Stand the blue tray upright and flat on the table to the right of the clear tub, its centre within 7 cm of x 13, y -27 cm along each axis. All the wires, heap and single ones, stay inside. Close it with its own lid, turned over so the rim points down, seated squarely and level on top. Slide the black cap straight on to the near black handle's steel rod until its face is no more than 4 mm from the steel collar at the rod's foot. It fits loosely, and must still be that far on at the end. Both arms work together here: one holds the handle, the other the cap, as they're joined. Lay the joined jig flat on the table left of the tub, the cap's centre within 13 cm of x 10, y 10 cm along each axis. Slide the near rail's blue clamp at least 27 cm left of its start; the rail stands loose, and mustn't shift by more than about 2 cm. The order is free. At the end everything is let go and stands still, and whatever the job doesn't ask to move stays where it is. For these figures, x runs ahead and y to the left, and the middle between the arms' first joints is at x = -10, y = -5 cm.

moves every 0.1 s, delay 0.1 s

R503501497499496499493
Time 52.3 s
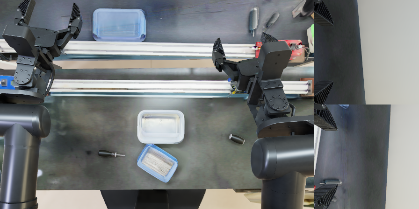C590 R551675298489557581599499514106e564636164 L432678322511529595599502488105e425637178

R505502494499493499493
R515503488498485497475
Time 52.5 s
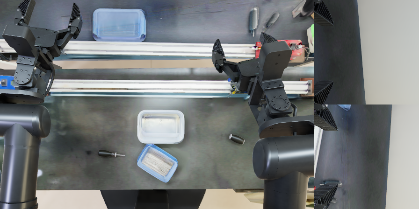C590 R551675297486558580598499518103e567635164 L432678322511529595599502488105e425637178

R520505482497477496478e565476497
R531507479497474494463e573467499
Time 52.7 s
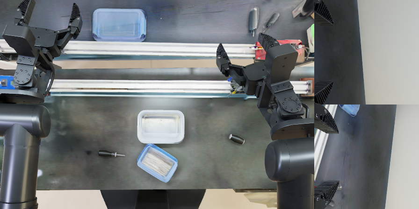C590 R552676294475559577595499531091e576632163 L432678322511529595599502488105e425637178

R531510476496471493473
R531511474495471493465
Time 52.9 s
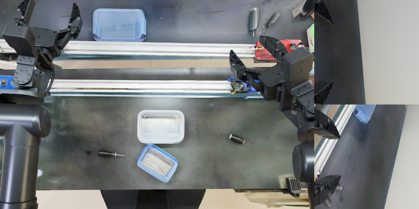C590 R557677289462562569586497551071e590626163 L432678322511529595599502488105e425637178

R532510475496471494476
R531510475496471494470
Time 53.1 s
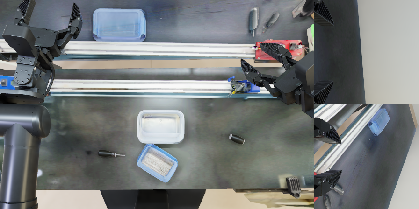C590 R562678284450565557573495569052e601618165 L432678322511529595599502488105e425637178

R532512475495471493479
R529511476495470494476
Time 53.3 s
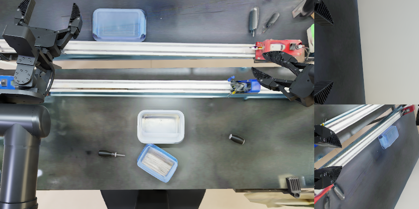C590 R568680278441569543555495583035e608612168 L432678322511529595599502488105e425637178

R529511478496471494484
R528510480497473495485
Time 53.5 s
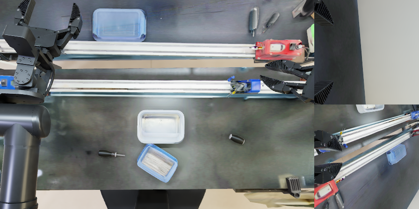C590 R573682272436572527535497594022e612608174 L432678322511529595599502488105e425637178

R525508481497475495491
R519506489498483496494
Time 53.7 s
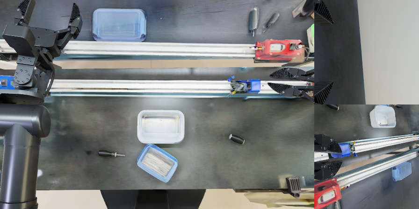C590 R578684267434575511515498599013e613607180 L432678322511529595599502488105e425637178

R512503495499490498500
R505502498499495499500
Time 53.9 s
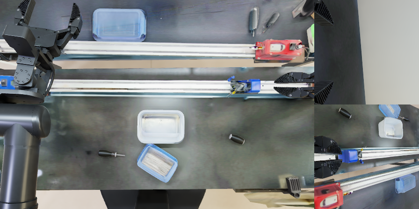C590 R581685265435576503504499600009e612606184 L432678322511529595599502488105e425637178

hold
hold
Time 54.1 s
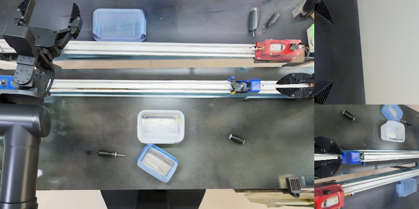C590 R582685265436577501502500600008e612606185 L432678322511529595599502488105e425637178

hold
hold
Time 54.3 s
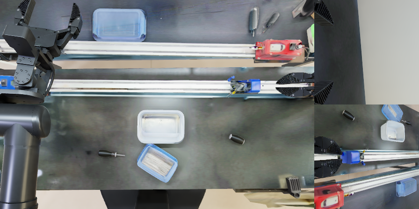C590 R582685265436577501502500600008e612607186 L432678322511529595599502488105e425637178

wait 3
R499508501 L502500492499503501500
R497516501 L504500485498506502500
R491528502500499501500 L508502467496513504490e464491474
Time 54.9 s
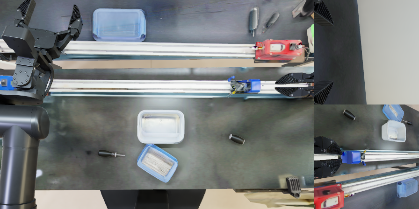C590 R582687265436577501501500600008e611608187 L433678320514530595599503485105e423637176

R488535503 L513502452495519506490e453485466
R482524502 L515504439493524509482
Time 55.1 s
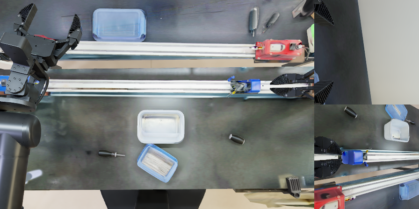C590 R580694265436577500500500600008e608611189 L435677313523533592596505474102e416635171

R479508502 L518504434492526509486
R473501501 L516503433493526509482
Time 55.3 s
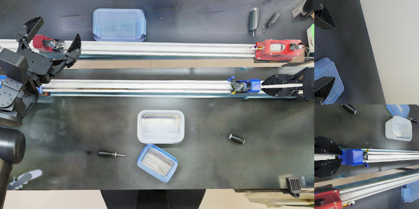C590 R576698265436576500501500600008e605613190 L438678300537539584590509456092e406631164

R466501498 L515503433493525508488
R451500497 L515505433492525508484
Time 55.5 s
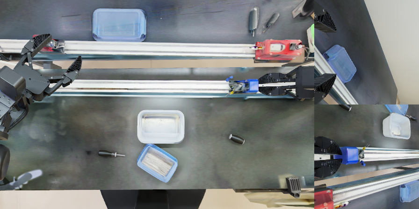C590 R571698266436577501501500600008e605614189 L441679286549546574579512440082e397624158

R440499496 L515505434493526509489
R433498496 L514509435493526509486
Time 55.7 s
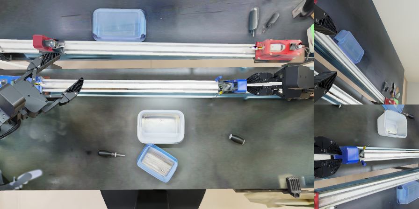C590 R562698266436577501501500600008e604616187 L444680272559552561565513425074e390618154

R433498496 L514513434492525508490
R433498496 L515517435493524508488
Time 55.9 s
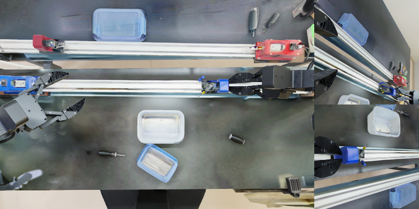C590 R549699266436577501501500600008e601618186 L447682259566559547549513414066e384611153

R433498496 L516520435493525508492
R433497497 L516524436492525508492
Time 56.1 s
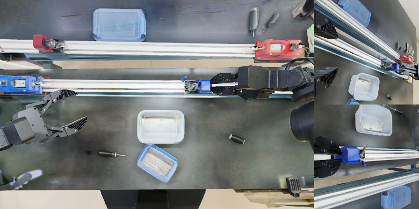C590 R536699265436577501501500600008e597622186 L450685246569565532533511406060e379606153

R432497497 L515526438493524508495
R435496498 L514525443494522506494
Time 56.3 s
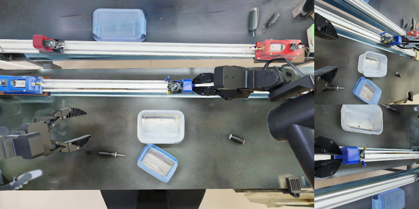C590 R523699265436577501501500600008e592625187 L452690233569571516515508401056e377603155

R437496498 L513524447494520505500
R454496499 L508518464495513504500
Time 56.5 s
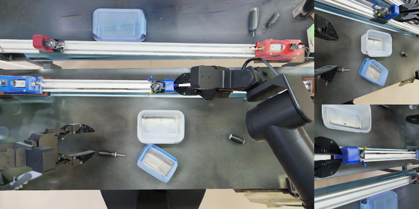C590 R511699265436577500501500600008e587628189 L455695222567574502499504400053e376602157

R468496499 L506511477497508503500
R486498500 L502505491499504502500
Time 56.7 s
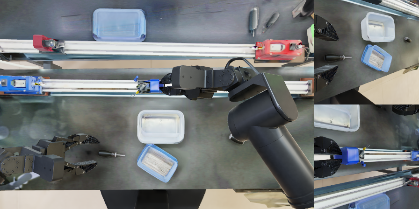C590 R503699265436577500500500600008e582630191 L456699215565576494490501400052e376603157

R493498500 L502501497
hold
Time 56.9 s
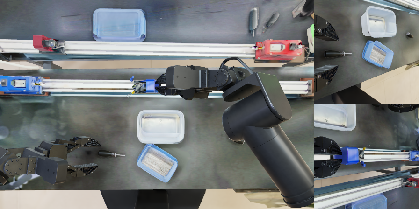C590 R501698265436577500500500600008e581630191 L456699213564577492488500401051e376603158

hold
hold
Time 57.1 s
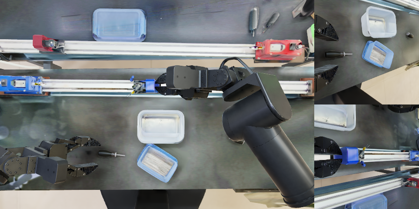C590 R501698265436577500500500600008e581630191 L456699213564577492488500401051e376603158

hold
R505496499
R511492497
R528489491
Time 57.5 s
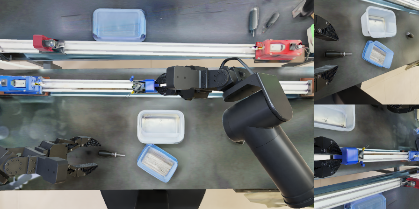C590 R501697265435576500500500600008e582630190 L456699213564577492488500401051e376603158

R542487486500503499500
R552492476500507499512
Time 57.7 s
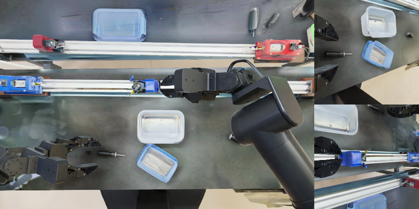C590 R506694262435576501501500600008e587628187 L457699213564577492488500401051e376603158

R554496467499510499512
R556501461499511499520
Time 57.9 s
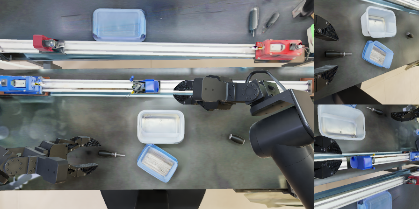C590 R516692257435576505506499600013e594625179 L457699213564577492488500401051e376603158

R556501462499511499514
R556504461499511499517
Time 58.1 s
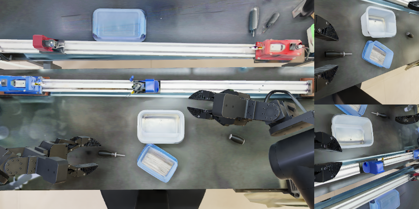C590 R526692250435576510515499599024e600620168 L457699213564577492488500401051e376603158

R556505462499511499511
R557509461499510499514
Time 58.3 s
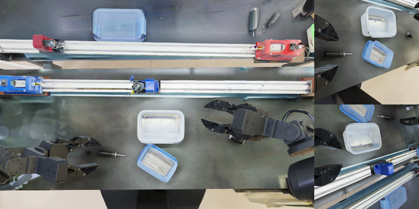C590 R537692243436575515522499597033e604613158 L457699213564577492488500401051e376603158

R558511463499509498510
R555514466498509498510
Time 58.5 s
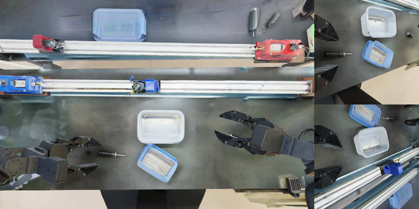C590 R547693236437575520529499596041e606607149 L457699213564577492488500401051e376603158

R549513470498508499506
R534510479499506499505
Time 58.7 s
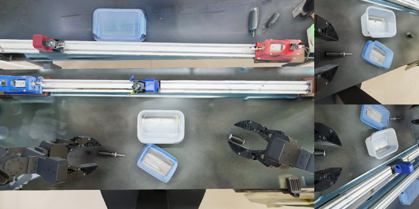C590 R557696229439576523534500594046e606602143 L457699213564577492488500401051e376603158

R523507487499504499500
R511503494
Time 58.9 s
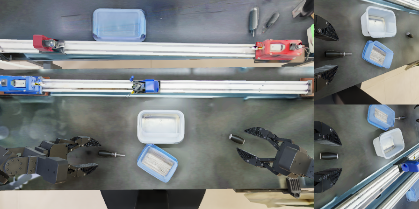C590 R562698225440576524538500593049e606600139 L457699213564577492488500401051e376603158

R506502498
R502500500
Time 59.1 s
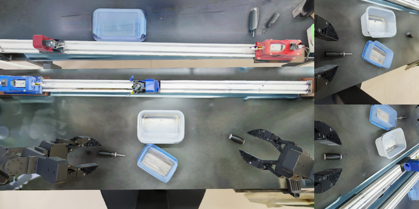C590 R564698225440576525538500592050e606599139 L457699213564577492488500401051e376603158

R502500500
R502500500
R502500500
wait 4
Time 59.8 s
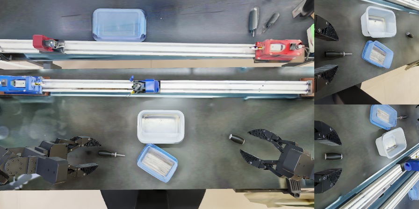C590 R565698225440576525539500592050e606599139 L457699213564577492488500401051e376604158

R499505500 L501505499
R498510500 L502510498
R495521501500501500493 L504520496500499500491
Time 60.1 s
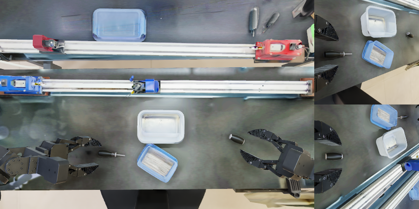C590 R565699225440576525539500592050e606600139 L457701213564577492488500401051e377604158

R493530501500502500493 L506528497500498500491
R492528501500501500494 L507526497499499499493
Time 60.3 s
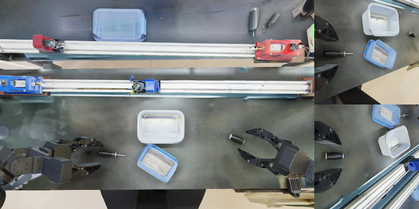C590 R564704225441577525540500592047e605602140 L458705212564577493489500401047e379607157

R492521502 L505520499
R494514503 L502514500
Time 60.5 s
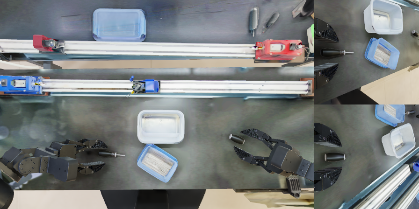C590 R563709225441577526540500592043e603606142 L460710212564576493489500401043e382610157

R496510501 L501510500
R498505501500500500460 L500505501500500500460
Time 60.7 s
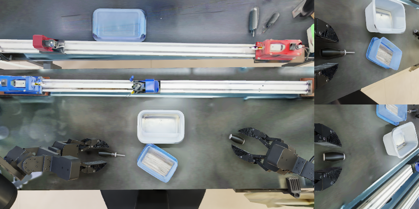C590 R562712225441577526540500592043e603607143 L460712212565576492489500401043e383612158

R498502500500500500460 L500502501500500501460
R498501500500500500468 L499501500500500501467
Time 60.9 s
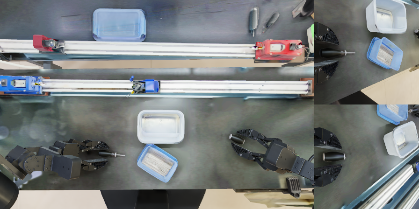C590 R562712225441577526540500592028e602608144 L460713212564576492489500401027e383613158

R499501500500500500478 L500500499500500500480
R499501500500500500478 L499500499500500500480
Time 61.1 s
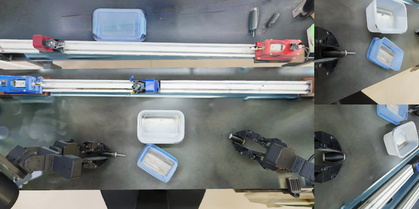C590 R562712226441577526540500592023e602608144 L460713212564576493489500401021e383613158

R499501500500500500478 L499500499500500500480
hold
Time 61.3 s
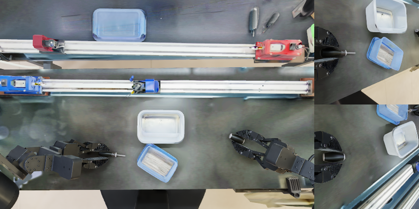C590 R562712226441577526540500592023e602608144 L460713212564576492489500401021e383613158

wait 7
R497493499500499500490 L500499501
R494486498500498500490 L500497501
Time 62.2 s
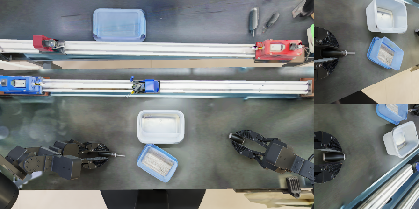C590 R561712225441577526540500592023e602608143 L460713212564576492489500401021e383613158

R485467500501495500490 L500492500
R477452501501492500490 L500489500
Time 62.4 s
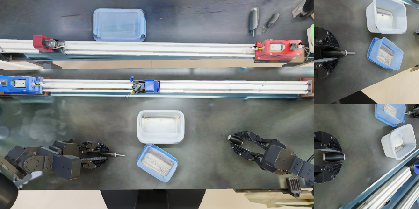C590 R559709225441577524538500592023e603606142 L460712212564576493489500401021e383612158

R457458500501490501490 L499485502500499499490
R443472498501489501490 L498482504
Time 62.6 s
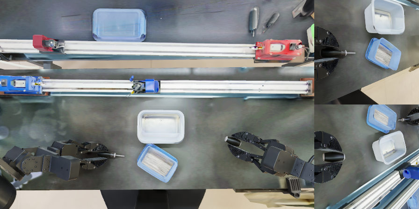C590 R556702225440577522534500594023e605603141 L460711212564576493489500401021e382611158

R432485495500488501490 L494482508500497498490
R428491497501488501490 L492482512500495496490
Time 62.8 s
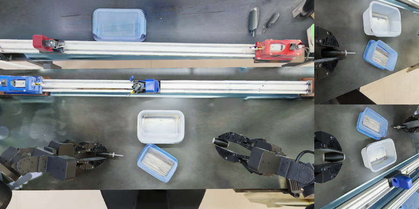C590 R542697224439577516526500597023e605604143 L459706213565575494491500400021e380609157

R426494497501488502490 L489487515501494496490
R426494497501488502490 L489491516501494496490
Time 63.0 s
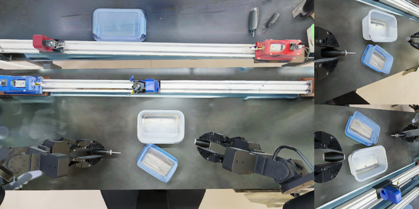C590 R529696223438578511518500598023e603609147 L458702216568573496495500400021e379607157

R426495497501488502490 L489496513500495497490
R426494497500489502490 L491498511500496498490
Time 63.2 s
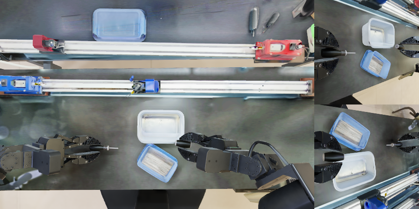C590 R515696223437577506510500599023e599616152 L456701219570571500499500400021e378606157

R432498498500491502490 L494499507
R437502498501492502490 L496499505500499499490
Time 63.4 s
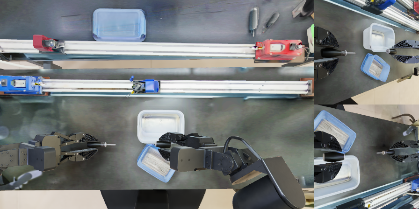C590 R500696222436577502503500600023e593623158 L454700221571570501501500400021e378606157

R447509498500495501490 L498500503
R452513498
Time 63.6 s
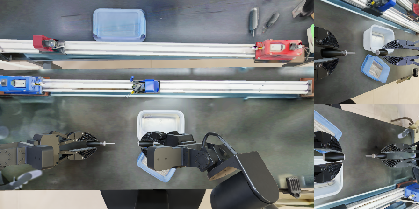C590 R489697222436577499499500600023e586628162 L454700222572570501502500400021e378606157

R466511499
R476506498
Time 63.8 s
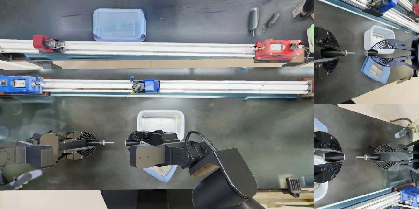C590 R480700222435576498498500600023e580632165 L453700222572570502502500400021e378606157

R490502500
R496499500
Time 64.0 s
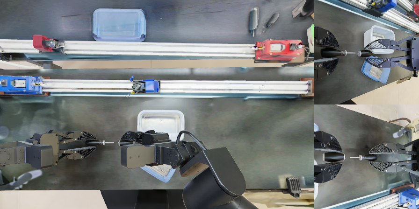C590 R476701222435576498497500600023e577633166 L453700222572570502502500400021e378606157

hold
hold
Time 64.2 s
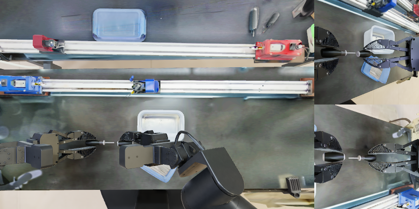C590 R476701222435576498497500600023e576633166 L453700222572570502502500400021e378606157

hold
R498498502
R495496503500501499490
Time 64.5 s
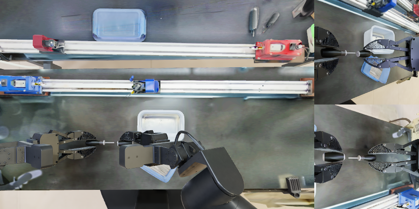C590 R476701222435576498497500600023e576633166 L453700222572570502502500400021e378606157

R496496502
R493496500
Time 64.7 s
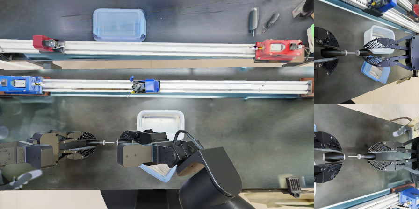C590 R475701222436577499498500600023e575634166 L453700222572570502502500400021e378606157

R494499500
R492499500
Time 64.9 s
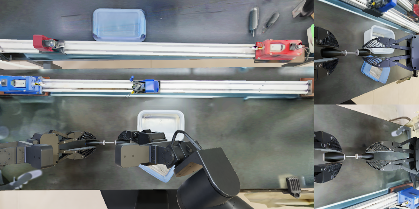C590 R474700223436577499498500600023e574634167 L453700222572570502502500400021e378606157

R493500500
R495500500
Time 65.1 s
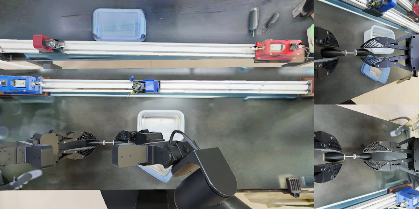C590 R472700222436577499498500600023e573634167 L453700222572570502502500400021e378606157

R495500500
R494500500
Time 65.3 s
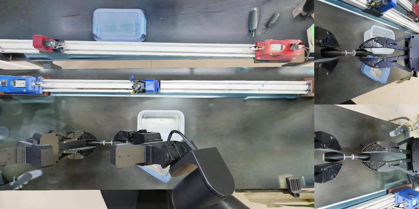C590 R471700222436577499498500600023e572635167 L453700222572570502502500400021e378606157

R494500500
R494500500
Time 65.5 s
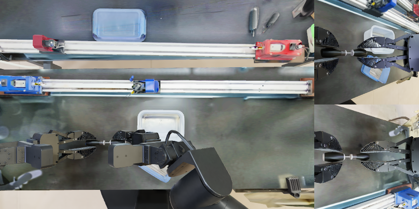C590 R470700222436577499498500600023e571635168 L453700222572570502502500400021e378606157

R493500501
R493500500
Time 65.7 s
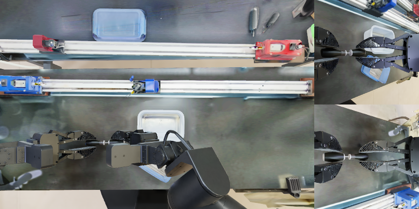C590 R469700222436577499498500600023e570635168 L453700222572570502502500400021e378606157

R493500500
R493500500
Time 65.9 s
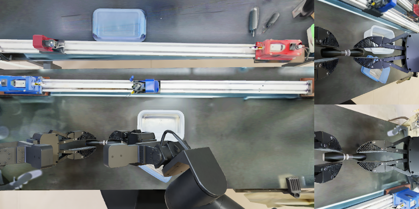C590 R467700222436577499498500600023e569636168 L453700222572570502502500400021e378606157

R495499500e502500506
Re504499506
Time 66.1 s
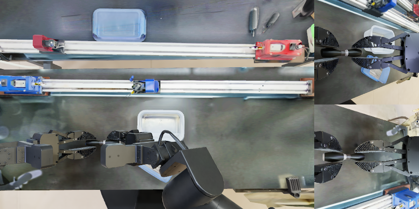C590 R466700222436577499499500600023e569636169 L453700222572570502502500400021e378606157

hold
hold
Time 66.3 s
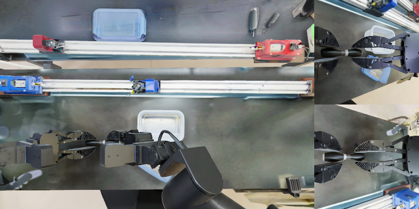C590 R466700222436577499498501600023e569636170 L453701222571570502502500400021e378606157

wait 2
R500499501500501501518
R499499501500501501518
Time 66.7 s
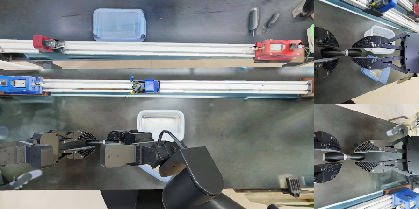C590 R466700222436577499499500600023e569636170 L453700222572570502502500400021e378606157

R500500500500500500516
R501502500500500500507
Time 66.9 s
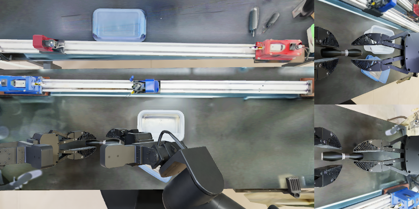C590 R466700222436576499499500600036e569636170 L453700222572570502502500400021e378606157

hold
R501502500
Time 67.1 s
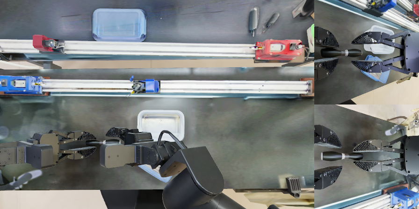C590 R465699223435576499499500600040e569636170 L453700222572570502502500400021e378606157

R502502500
R501501500
R505496500
R509490500
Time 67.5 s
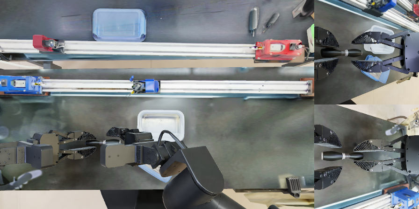C590 R466700222435576499499500600040e570636170 L453700222572570502502500400021e378606157

R522483497500504500505 L500505500
R533479493501507500505 L499511500
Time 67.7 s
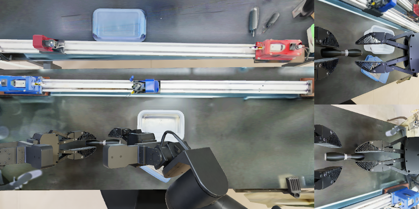C590 R469697222436576500500500600041e572635168 L453701222572570502502500400021e378607157

R545489482500514500518 L498520500
R552498474500520500516 L497526501
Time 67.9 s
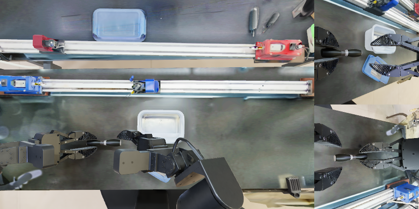C590 R476694221436576505507499600045e578632162 L453703222572570501502500400021e380608158

R556505464498522500526 L498522500
R555505463498523500519 L499514501
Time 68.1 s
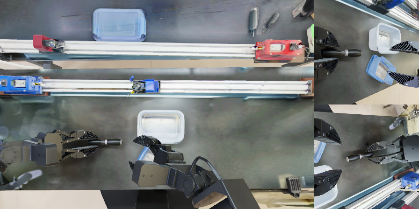C590 R487694216437576516523499597058e584625149 L453708222572570501502500400021e382611158

R552506467499521500524 L501509501
R548506469498519500516 L502507501
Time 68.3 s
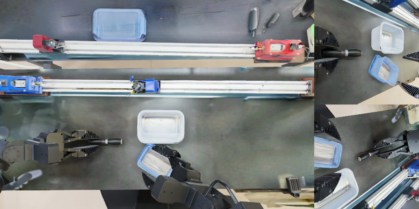C590 R497694209440576526538499592072e588614136 L453711222572570501502500400021e383613159

R535505477498513499514 L501504501
R522503484499508499508e507477486 L499502502
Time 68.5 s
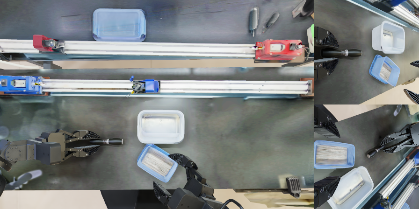C590 R506696204444576532549500587083e590605127 L454712222572570501502500400021e384614159

R509501494500503500500
R504501497
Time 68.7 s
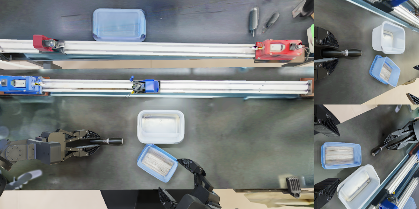C590 R509696202445576535554500584088e591602125 L454712222572570501502500400021e384614159

hold
hold
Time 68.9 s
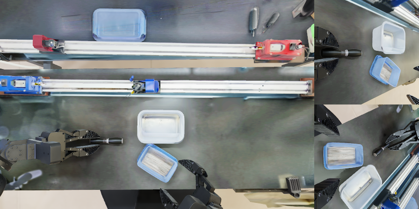C590 R510696201446576535554500584089e592601125 L453712222572570501502500400021e384614159

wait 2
R496504502 L500500500500500500525
R492509503 L500500500500500500525
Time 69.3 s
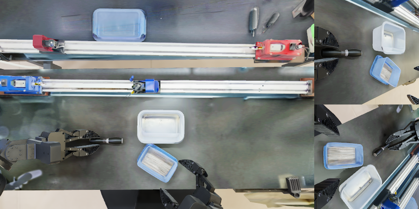C590 R510696201445576535553500585089e592601125 L453712222572570502502500400022e384614159

R486519506 L498493500500500500521
R481525508500499500500 L496486500500499500509
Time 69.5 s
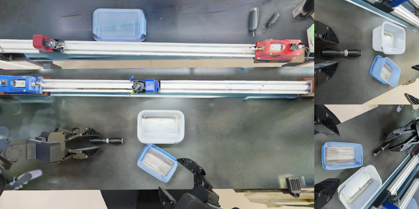C590 R508699202445576535553500585089e590604126 L454712222572570501502500400039e384613159

R481523509 L491472500
R483520509 L488462499
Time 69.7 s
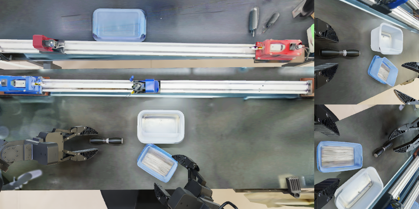C590 R504704204445576534553500585089e587609128 L453708222572569502503500400044e381611158

R488515507 L489468500
R491510505 L493479499
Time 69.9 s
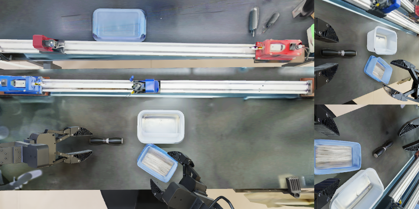C590 R502708205445576534553500585089e585612130 L450701222572569502503500400044e377605158

R494505503500500500460 L497490499
R496501501500500500460 L498497500
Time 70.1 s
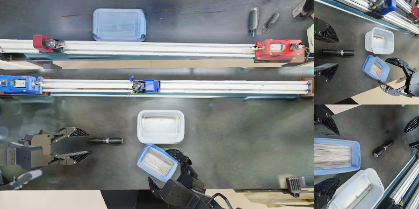C590 R501709206445576534553500585086e583614131 L449697222572569502503500400044e375602157

R498500500500500500460
R499500500500500500460
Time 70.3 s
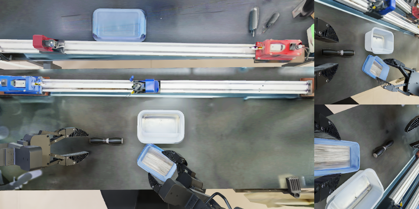C590 R500710206445576534552500585070e583614131 L449697222572570502502500400044e375602157

R499500500500500500460
R499500500500500500460
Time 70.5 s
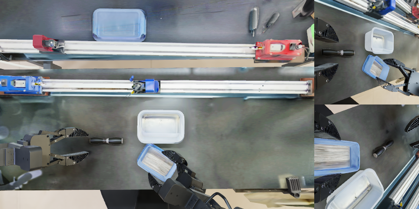C590 R500710206445576534552500585070e583614131 L449697222572570502503500400044e375602157

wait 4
R497500495
R494500489
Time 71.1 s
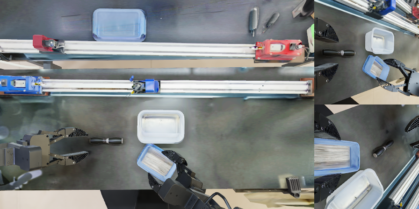C590 R500709206445576534553499585070e583614131 L449697222572570502503500400044e375601157

R490500483
R489500480
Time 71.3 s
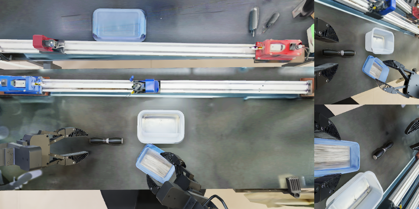C590 R499709204446576535553499585070e582614130 L449697222572570502503500400044e375601157

R489500479
R489501480
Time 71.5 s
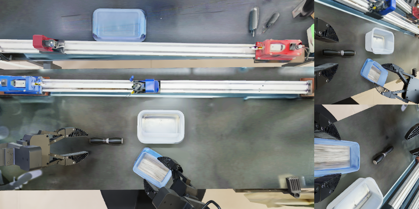C590 R496709201446576534553499585070e581613128 L449697222572570502503500400044e375601157

R493494487
R497488492
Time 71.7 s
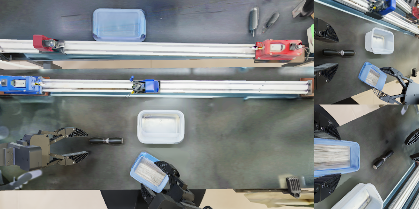C590 R495709197446577534553499585070e581612127 L449697222572570502503500400044e375601157

R498473499
R499464499
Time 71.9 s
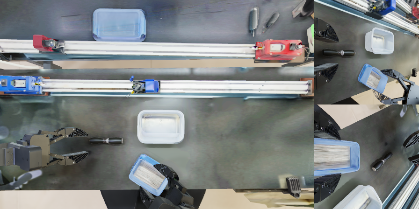C590 R494706196446577534553500585070e581610126 L449697222572570502503500400044e375601157

R504460504500498501490 L503500499500502501500
R511463508500496501490 L507500497500503502500
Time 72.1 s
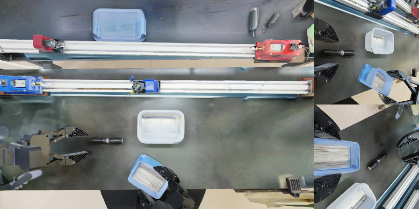C590 R494699196445577533552500585070e583608124 L449697222571570502502500400044e375601157

R528477522501491500490 L513500494501506503507
R540490530501487500490 L517500491501507504507
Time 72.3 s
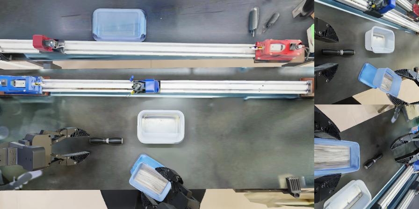C590 R497693197443577530548502588070e587606126 L450697221570571500500501400045e375602158

R551498540503486499490 L525500489501510506513
R551499540503486499490 L532500486502513508510
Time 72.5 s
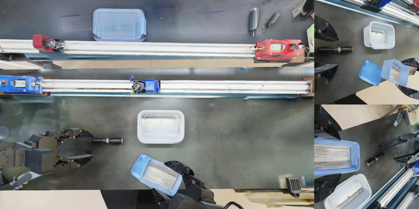C590 R505692202440576523539503592070e595605132 L453698219567575497494501400051e376603159

R554503540503486498490 L539499485503514509517
R553502540503486499490 L541499483503515509513
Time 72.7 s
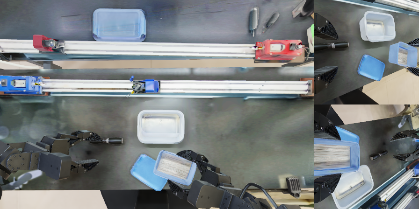C590 R515692209437576517529502596070e602604138 L459698216560580492484502401058e377606160

R554502540502486498490 L543498483502516508518
R553502539502485498490 L542498484502516509512
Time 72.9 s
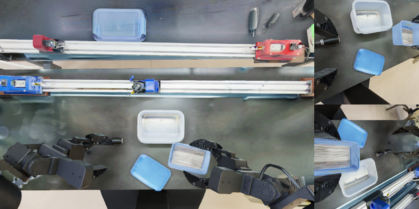C590 R525692215435576511519502598070e608602146 L466699213553584488473503404068e381610162

R547508536502487499490 L540498485503515509516
R544514534502489499490 L539498485502514507511
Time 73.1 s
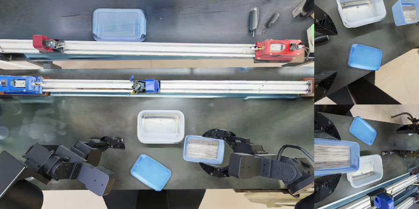C590 R534693222435576504508501600070e612602153 L474699209544588484462502407077e386617164

R529524523501493499490 L531499487501511506512
R518531516501496499490 L524500490501509505508
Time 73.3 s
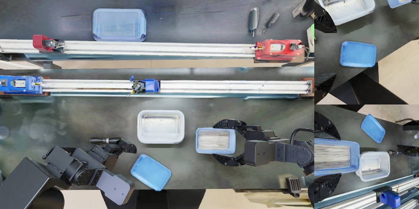C590 R542696227435576500500500600070e613603159 L480698207538591481454501411084e391622166

R505527506 L516501493501506503507
R501520504 L512501495501504502500
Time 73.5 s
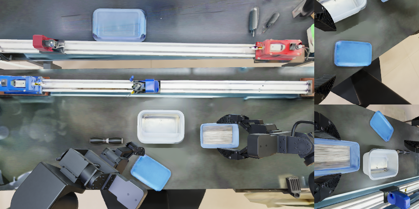C590 R545703229436576499498500600070e611607162 L484698205534592480449500414090e395625168

R499509502 L506501497
R500502501 L503500498
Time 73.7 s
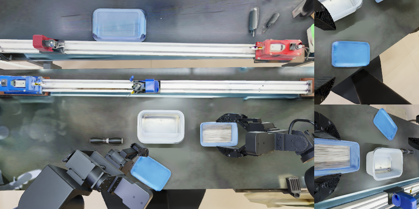C590 R545706229436576498498500600070e610609163 L486698204532593480447500415092e397626168

R500499502
R500499502
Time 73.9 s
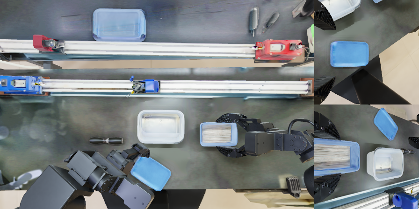C590 R545707230435576498498500600070e609609163 L487698204532593480447500415092e397626169

R500499502
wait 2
R500503501 L501507498
R500508501 L502513496
R499510500 L506524493
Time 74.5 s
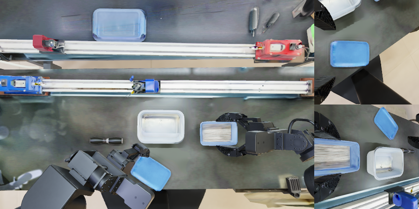C590 R546707230435576499498500600070e609610164 L487700204532593480447500415092e398627169

R499508500 L510532491
R500504500 L510531490
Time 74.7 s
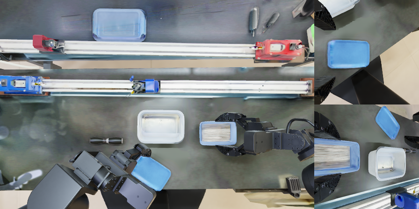C590 R545709230435576499498500600070e608611164 L488706203532593481447501415092e399628168

L509527491
L506519494
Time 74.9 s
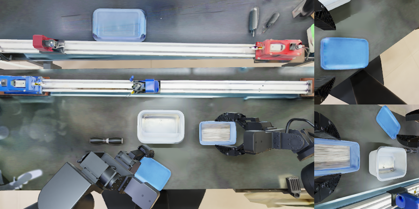C590 R545710230435576499498500600070e608611164 L490712201532593480447500415092e401629168

L504513496
R500501500500500500523 L503506499499500500460
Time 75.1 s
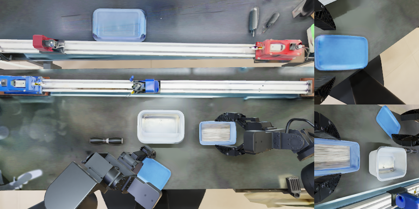C590 R545710230435576499498500600070e608611164 L491715200532593480447500415092e403630168

R500501500500500500523 L502502500499500500460
R500500499500500500520 L501500501500500500460
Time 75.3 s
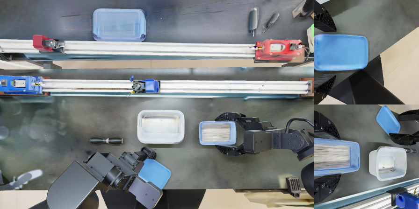C590 R545710230435576499498500600077e608611164 L491716200531593479447499415082e404630168

R500500499500500500509 L500500500500500500460
L500500500500500500460
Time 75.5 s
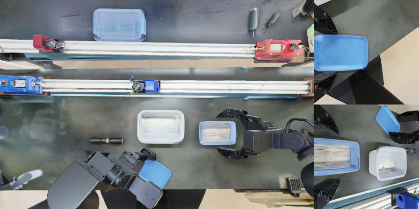C590 R545710230435576499498500600091e608612164 L491716200531593479447499415077e404630168

L500500500500500500460
hold
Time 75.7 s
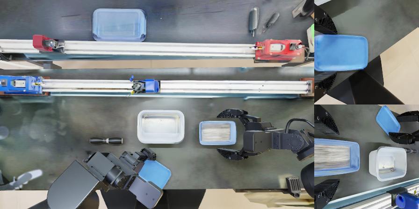C590 R545710230435576499498500600092e608611164 L491716200531593479447499415077e404630168

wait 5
R504496501 L501493499500499498490
R507492501 L501485498499498496490
R514483501 L500467497496496490490
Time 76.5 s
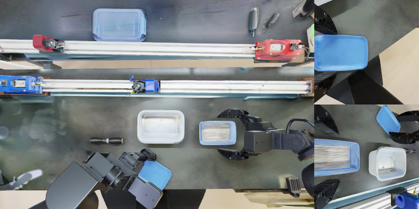C590 R546709230435576499498500600092e608611164 L492714199533592479448500415077e403629167

R519475500 L499453497495494486490
R514468501499500505500 L500450507494491481490
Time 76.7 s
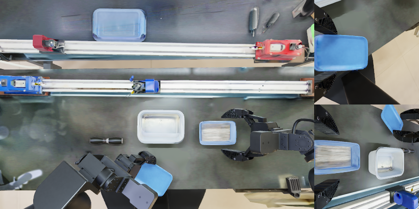C590 R549705230435576499498500600092e611608164 L492707198542588476451500413077e398627166

R504465501497501510500 L503451514491489476490
R488465503495502516500 L500461526491488476490
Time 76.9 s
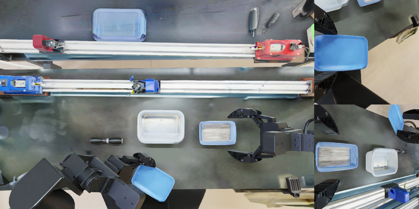C590 R550698230431572498498501600092e613604163 L494696198557578474457502410077e393623164

R476465504495503521500 L501469531492488477490
R468464506495504523500 L500473531491488477490
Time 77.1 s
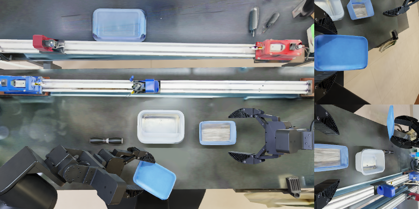C590 R547690231422562497499504600092e613604163 L495688203572564474464502407077e390620163

R467465505494504523500 L501473530490488476490
R466464505494504524500 L502473530490488476490
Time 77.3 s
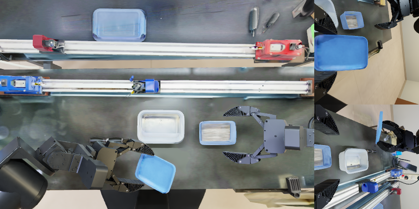C590 R542684232414551497501507600092e611606163 L495683208582552475470501405077e389620163

R466465505494503524500 L502473529490488476490
R466465505494503524500 L503473529490488476490
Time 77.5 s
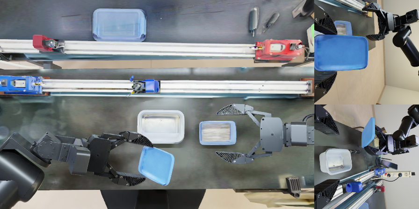C590 R533674233405531498502512599092e607611163 L497675215593530480480497402077e393622163

R466464505494504524500 L503473529490488475490
R465464504494503524500 L504472529490488475490
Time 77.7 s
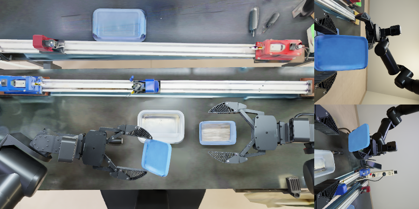C590 R527666234401514500502516599092e603616162 L498668221599511487488492401077e397625162

R466464504493503524500 L504472529490488476490
R470469504494503520500 L503474526491490477490
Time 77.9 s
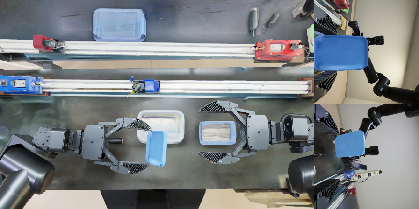C590 R520658235400497502501520598092e599620162 L499662226600492495494485401077e403629162

R474474502496502517500 L503477523492491479490
R482481502497501513500 L502484517494493486490
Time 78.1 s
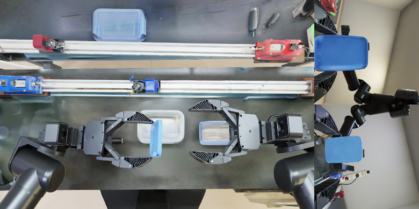C590 R514652236402483504500524597092e594623161 L500657231597475503498479402077e409632161

R487488501498500508500 L501489511497495491490
R494495501499500504500 L499495506499497496490
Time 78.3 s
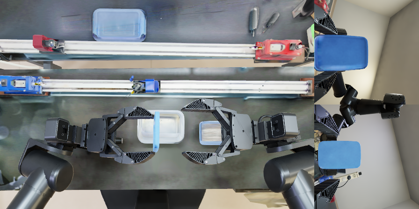C590 R511649237403475505499525597092e591625161 L500654234594467508500476403077e413633161

R498498500 L500499502
hold
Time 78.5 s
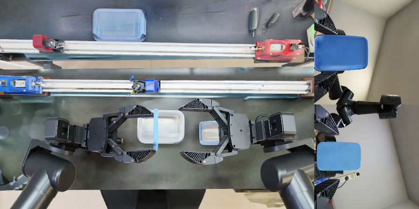C590 R510648237404474505498525597092e590626161 L500653235593465510501475403077e414633161

hold
hold
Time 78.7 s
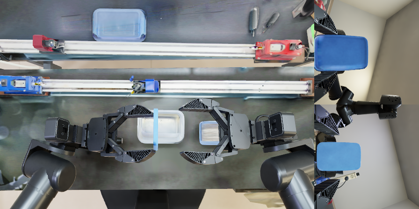C590 R510648237404473505498525597092e590626161 L500653235593465510501475403077e414633161

R493497500499500500500
R486494500499500499500
R476491499500499498500
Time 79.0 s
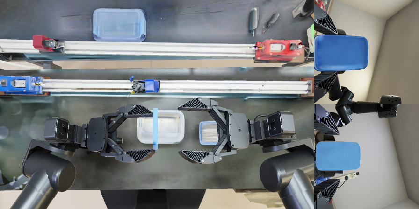C590 R509647237404474506499526597092e590626161 L500653235593465510501475403077e414633161

R470489499
R475490499
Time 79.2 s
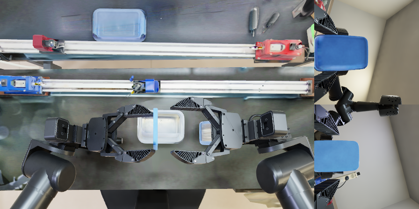C590 R503646238403475506499526596092e590626161 L500653235593465510501475403077e414633161

R483493498
R492498499500500500460
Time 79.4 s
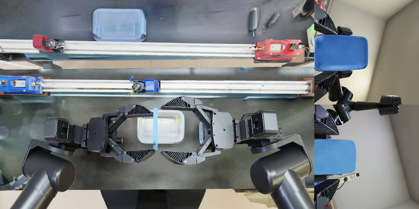C590 R499644238403475505499526597092e589626161 L500653235593465510501475403077e414633161

R497499499500500500460
R499500500500500500460
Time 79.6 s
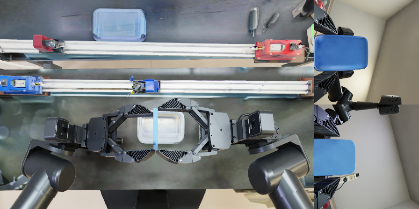C590 R498644237403475505499526597082e588627161 L500653235593465510501475403077e414633161

R499500499500499500460
R499500499500499500460
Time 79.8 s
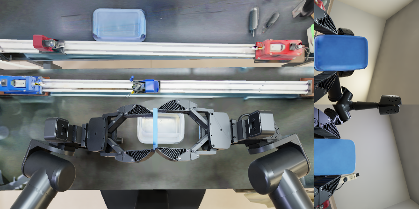C590 R498644238403475505499526597078e588627161 L500653235593465510501475403077e414633161

R499500499500500500460
hold
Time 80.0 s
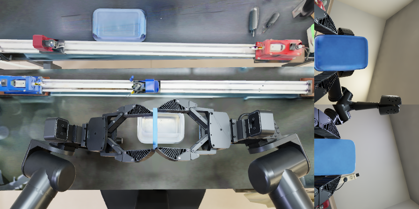C590 R498644238403475505499526597078e588627161 L500653235593465510501475403077e414633161

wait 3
L500500500499501500520
L500500500499501500520
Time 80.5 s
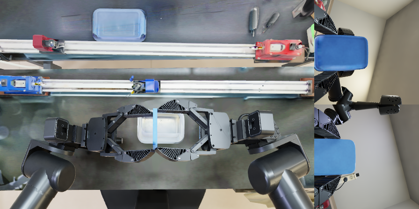C590 R498644238403475505499526597078e588627161 L500653235593465510501475403077e414633161

L500499500500500500517
L500499500501500500508
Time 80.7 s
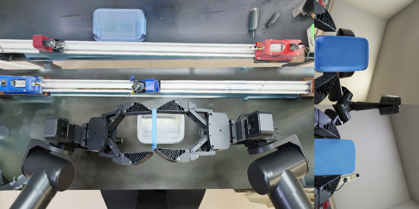C590 R497644237403475505498526597078e588627161 L500653235593465510501474403091e413633161

hold
hold
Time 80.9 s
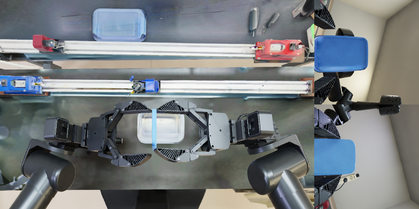C590 R497644237403475505498526597078e588627161 L500653235593465510501475403095e413633161

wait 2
L494503499
L487505498
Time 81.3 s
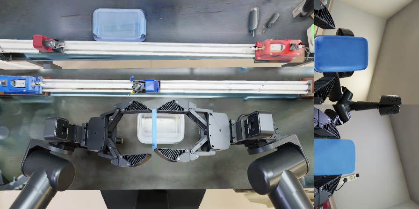C590 R497644237403475505498526597078e588627161 L500653235593465510501475403095e413633161

R507502501 L472511498501500505500
R514504500 L462515498503500510500
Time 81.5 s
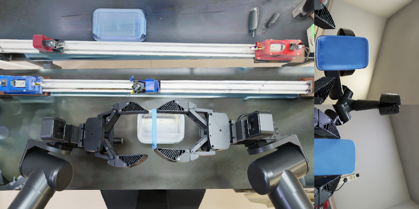C590 R498644237403475505499526597078e588627161 L496654234594466509500475403095e412633161

R525514499501499492490 L462513501506501519500
R533523498503498484490 L468511502508503526500
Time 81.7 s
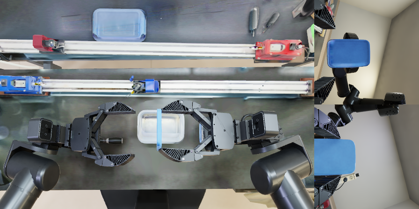C590 R501645237403477505499526597078e590626161 L489658234597475508502478403095e406630161

R534529497504497477490 L469508502509504528500
R530532496505496473490 L470507502509503527500
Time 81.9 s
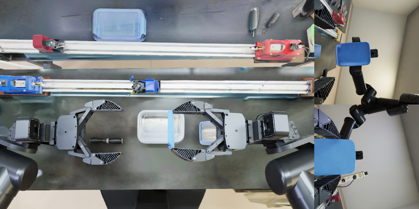C590 R508651237401490503501524597078e596622161 L482661235600494505504484401095e396624161

R529532495505495471490 L472506501509503525500
R529531495505496471490 L475506501508503523500
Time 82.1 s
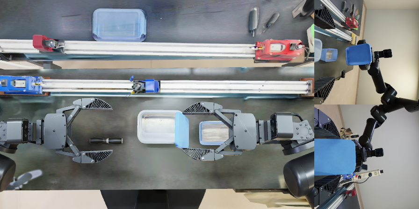C590 R513656236400505501502521598078e601617161 L478662235600509503504490401095e389619161

R529532494505495470490 L483503501506503516500
R528532494505495470490 L490501500504502510500
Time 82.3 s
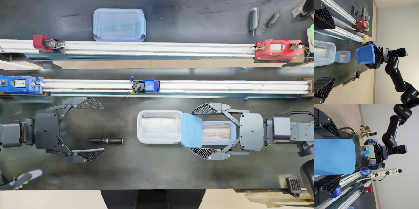C590 R520665235405532499504517598078e609609163 L471664236596528502503497400095e382612162

R528531495506495471490 L496500500501500504500
R528530494505495472490
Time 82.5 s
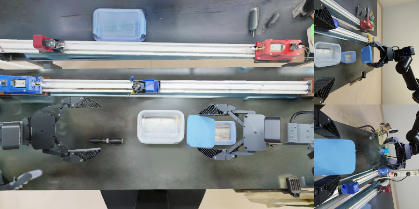C590 R525671234412547498505514599078e613604164 L470665236594533502502500400095e380610163

R528530494505495471490
R527530493505495471490
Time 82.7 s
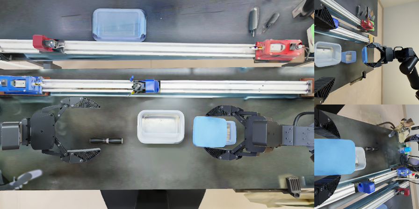C590 R533679233428569497504508600078e617598167 L470664236594534502502499400095e379609163

R525530493504495472490
R525529494504495473490
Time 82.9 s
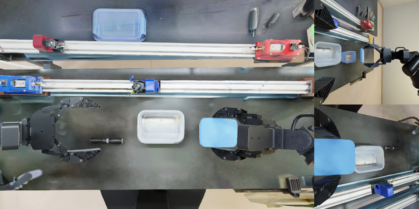C590 R540686232445583498503504600078e619596170 L470664236594534502502499400095e379609162

R520529495504496478490
R516530495503497483490
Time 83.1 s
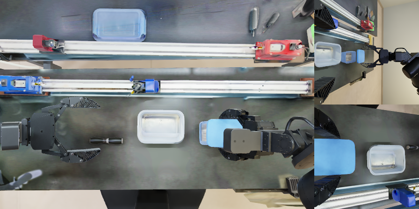C590 R546693232463593499500501600078e618598173 L470664236594534502502499400095e379609162

R508525495501498491490
R504519497
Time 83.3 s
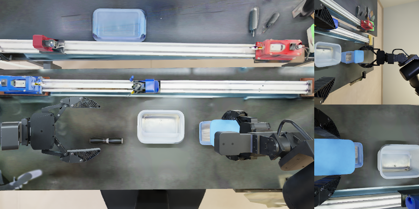C590 R549698231473596500498499600078e616601174 L470664236594534502502499400095e379609162

R503510500
R502504500
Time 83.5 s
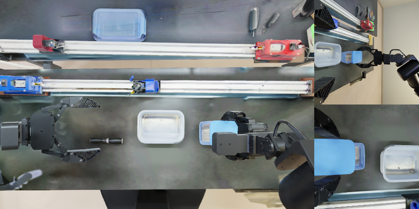C590 R550701230474596500498499600078e616602174 L470664236594534502502499400095e379609162

hold
hold
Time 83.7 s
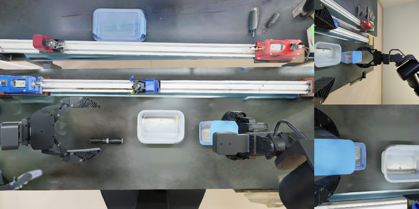C590 R550702230474596500498499600078e615602174 L470664236594534502502499400095e379609162

R494503500
R489505499
R483506498
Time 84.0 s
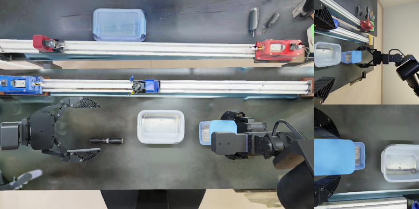C590 R549703230474597500498499600078e615604174 L470664236594534502502499400095e379609162

R481507498
R485508498
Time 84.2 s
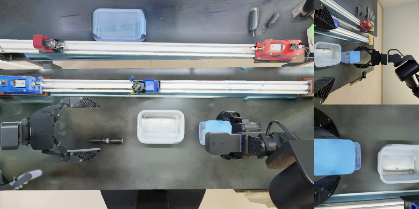C590 R545704230474597500498499600078e613606174 L470664236594534502502499400095e379609162

R491508499
R498508500
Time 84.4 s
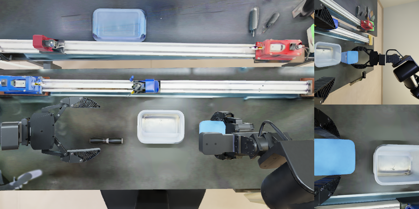C590 R542705230474596500498499600078e611609175 L470664236594534502502499400095e379609162

R499507500
R500507500
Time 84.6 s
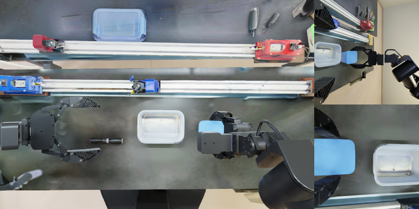C590 R542707230474596500498499600078e610610175 L470664236594534502502499400095e379609162

R500506500
R500504500
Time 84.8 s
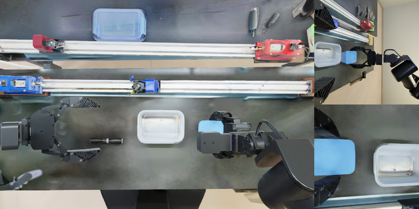C590 R542708230474596500498499600078e610610175 L470664236594534502502499400095e379609162

hold
hold
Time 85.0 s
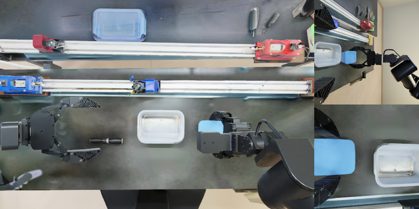C590 R542709230474596500498499600078e610611175 L470664236594534502502499400095e379609162

hold
R500501500500500499519
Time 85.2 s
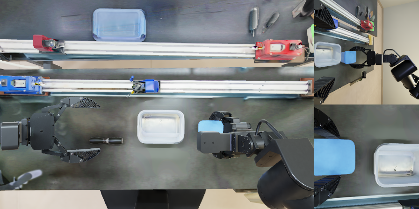C590 R542709230474596500498499600078e610611175 L470664236594534502502499400095e379609162

R500501500500500499519
R500501500500500499517
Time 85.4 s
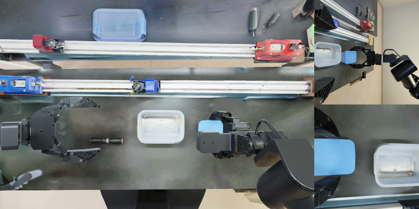C590 R542709230474597500498499600084e609611175 L470664236594534502502499400095e379609162

R500500500500500500508
hold
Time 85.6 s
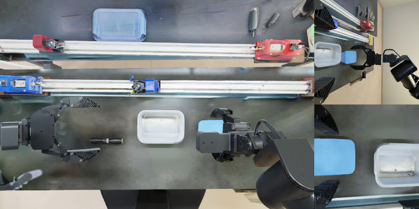C590 R542709230474597500498499600095e609611175 L470664236594534502502499400095e379609162

hold
hold
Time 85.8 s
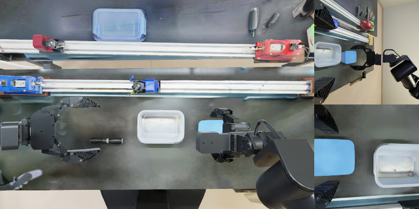C590 R542709230474597500498500600096e609611175 L470664236594534502502499400095e379609162

hold
R503492500
R505483500
R509465501
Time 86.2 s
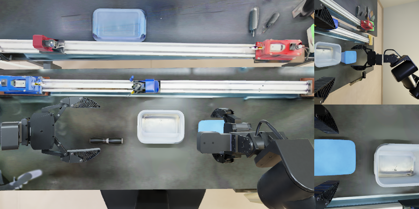C590 R543707230474597500498500600096e610610175 L470664236594534502502499400095e379609162

R512452501
R510459503
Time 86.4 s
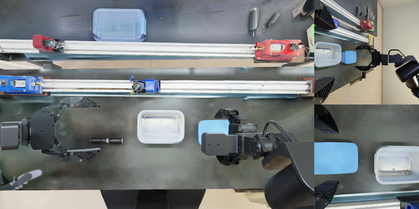C590 R545699230474597499498500600096e613606175 L470664236594534502502499400095e379609162

R506472501
R503487499
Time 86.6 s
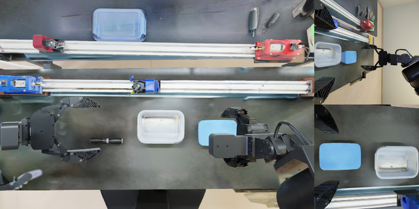C590 R547692230474597500498499600096e616601175 L470664236594534502502499400095e379609162

R501495500
hold
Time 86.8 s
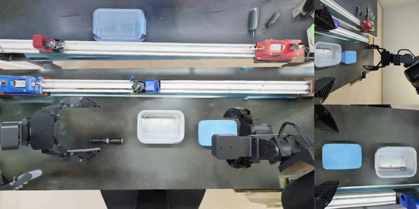C590 R547690230474597500498499600096e617599175 L470664236594534502502499400095e379609162

hold
hold
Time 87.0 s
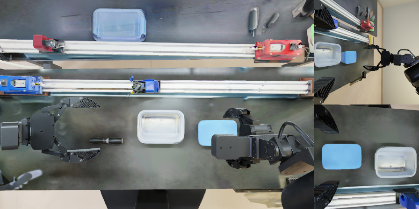C590 R547690230474597500498499600096e617599175 L470664236594534502502499400095e379609162

hold
hold
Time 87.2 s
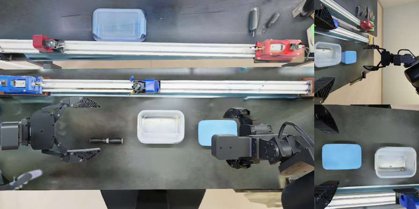C590 R547690230474597500498499600096e617599175 L470664236594534502502499400095e379609162

hold
hold
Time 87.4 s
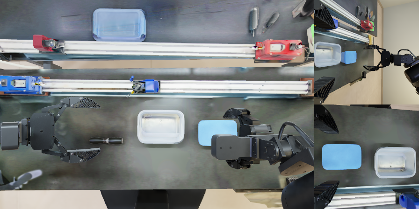C590 R547689230474597500498499600096e617599175 L470664236594534502502499400095e379609162

hold
hold
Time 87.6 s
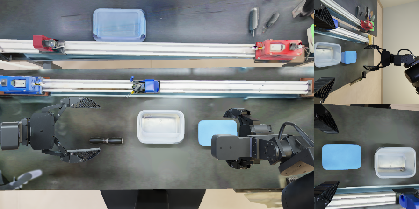C590 R547689230474597500498499600096e617599175 L470664236594534502502499400095e379609162

hold
hold
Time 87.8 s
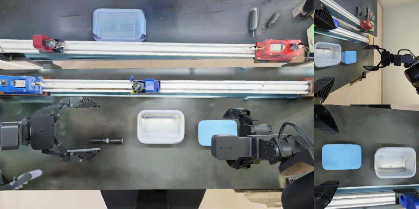C590 R547689230474597500498499600096e617599175 L470664236594534502502499400095e379609162

hold
hold
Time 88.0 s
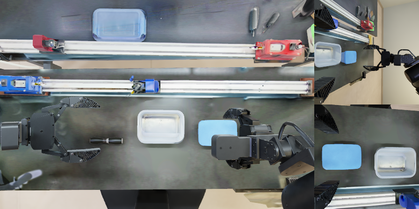C590 R547689230474597500498499600096e617599175 L470664236594534502502499400095e379609162

done
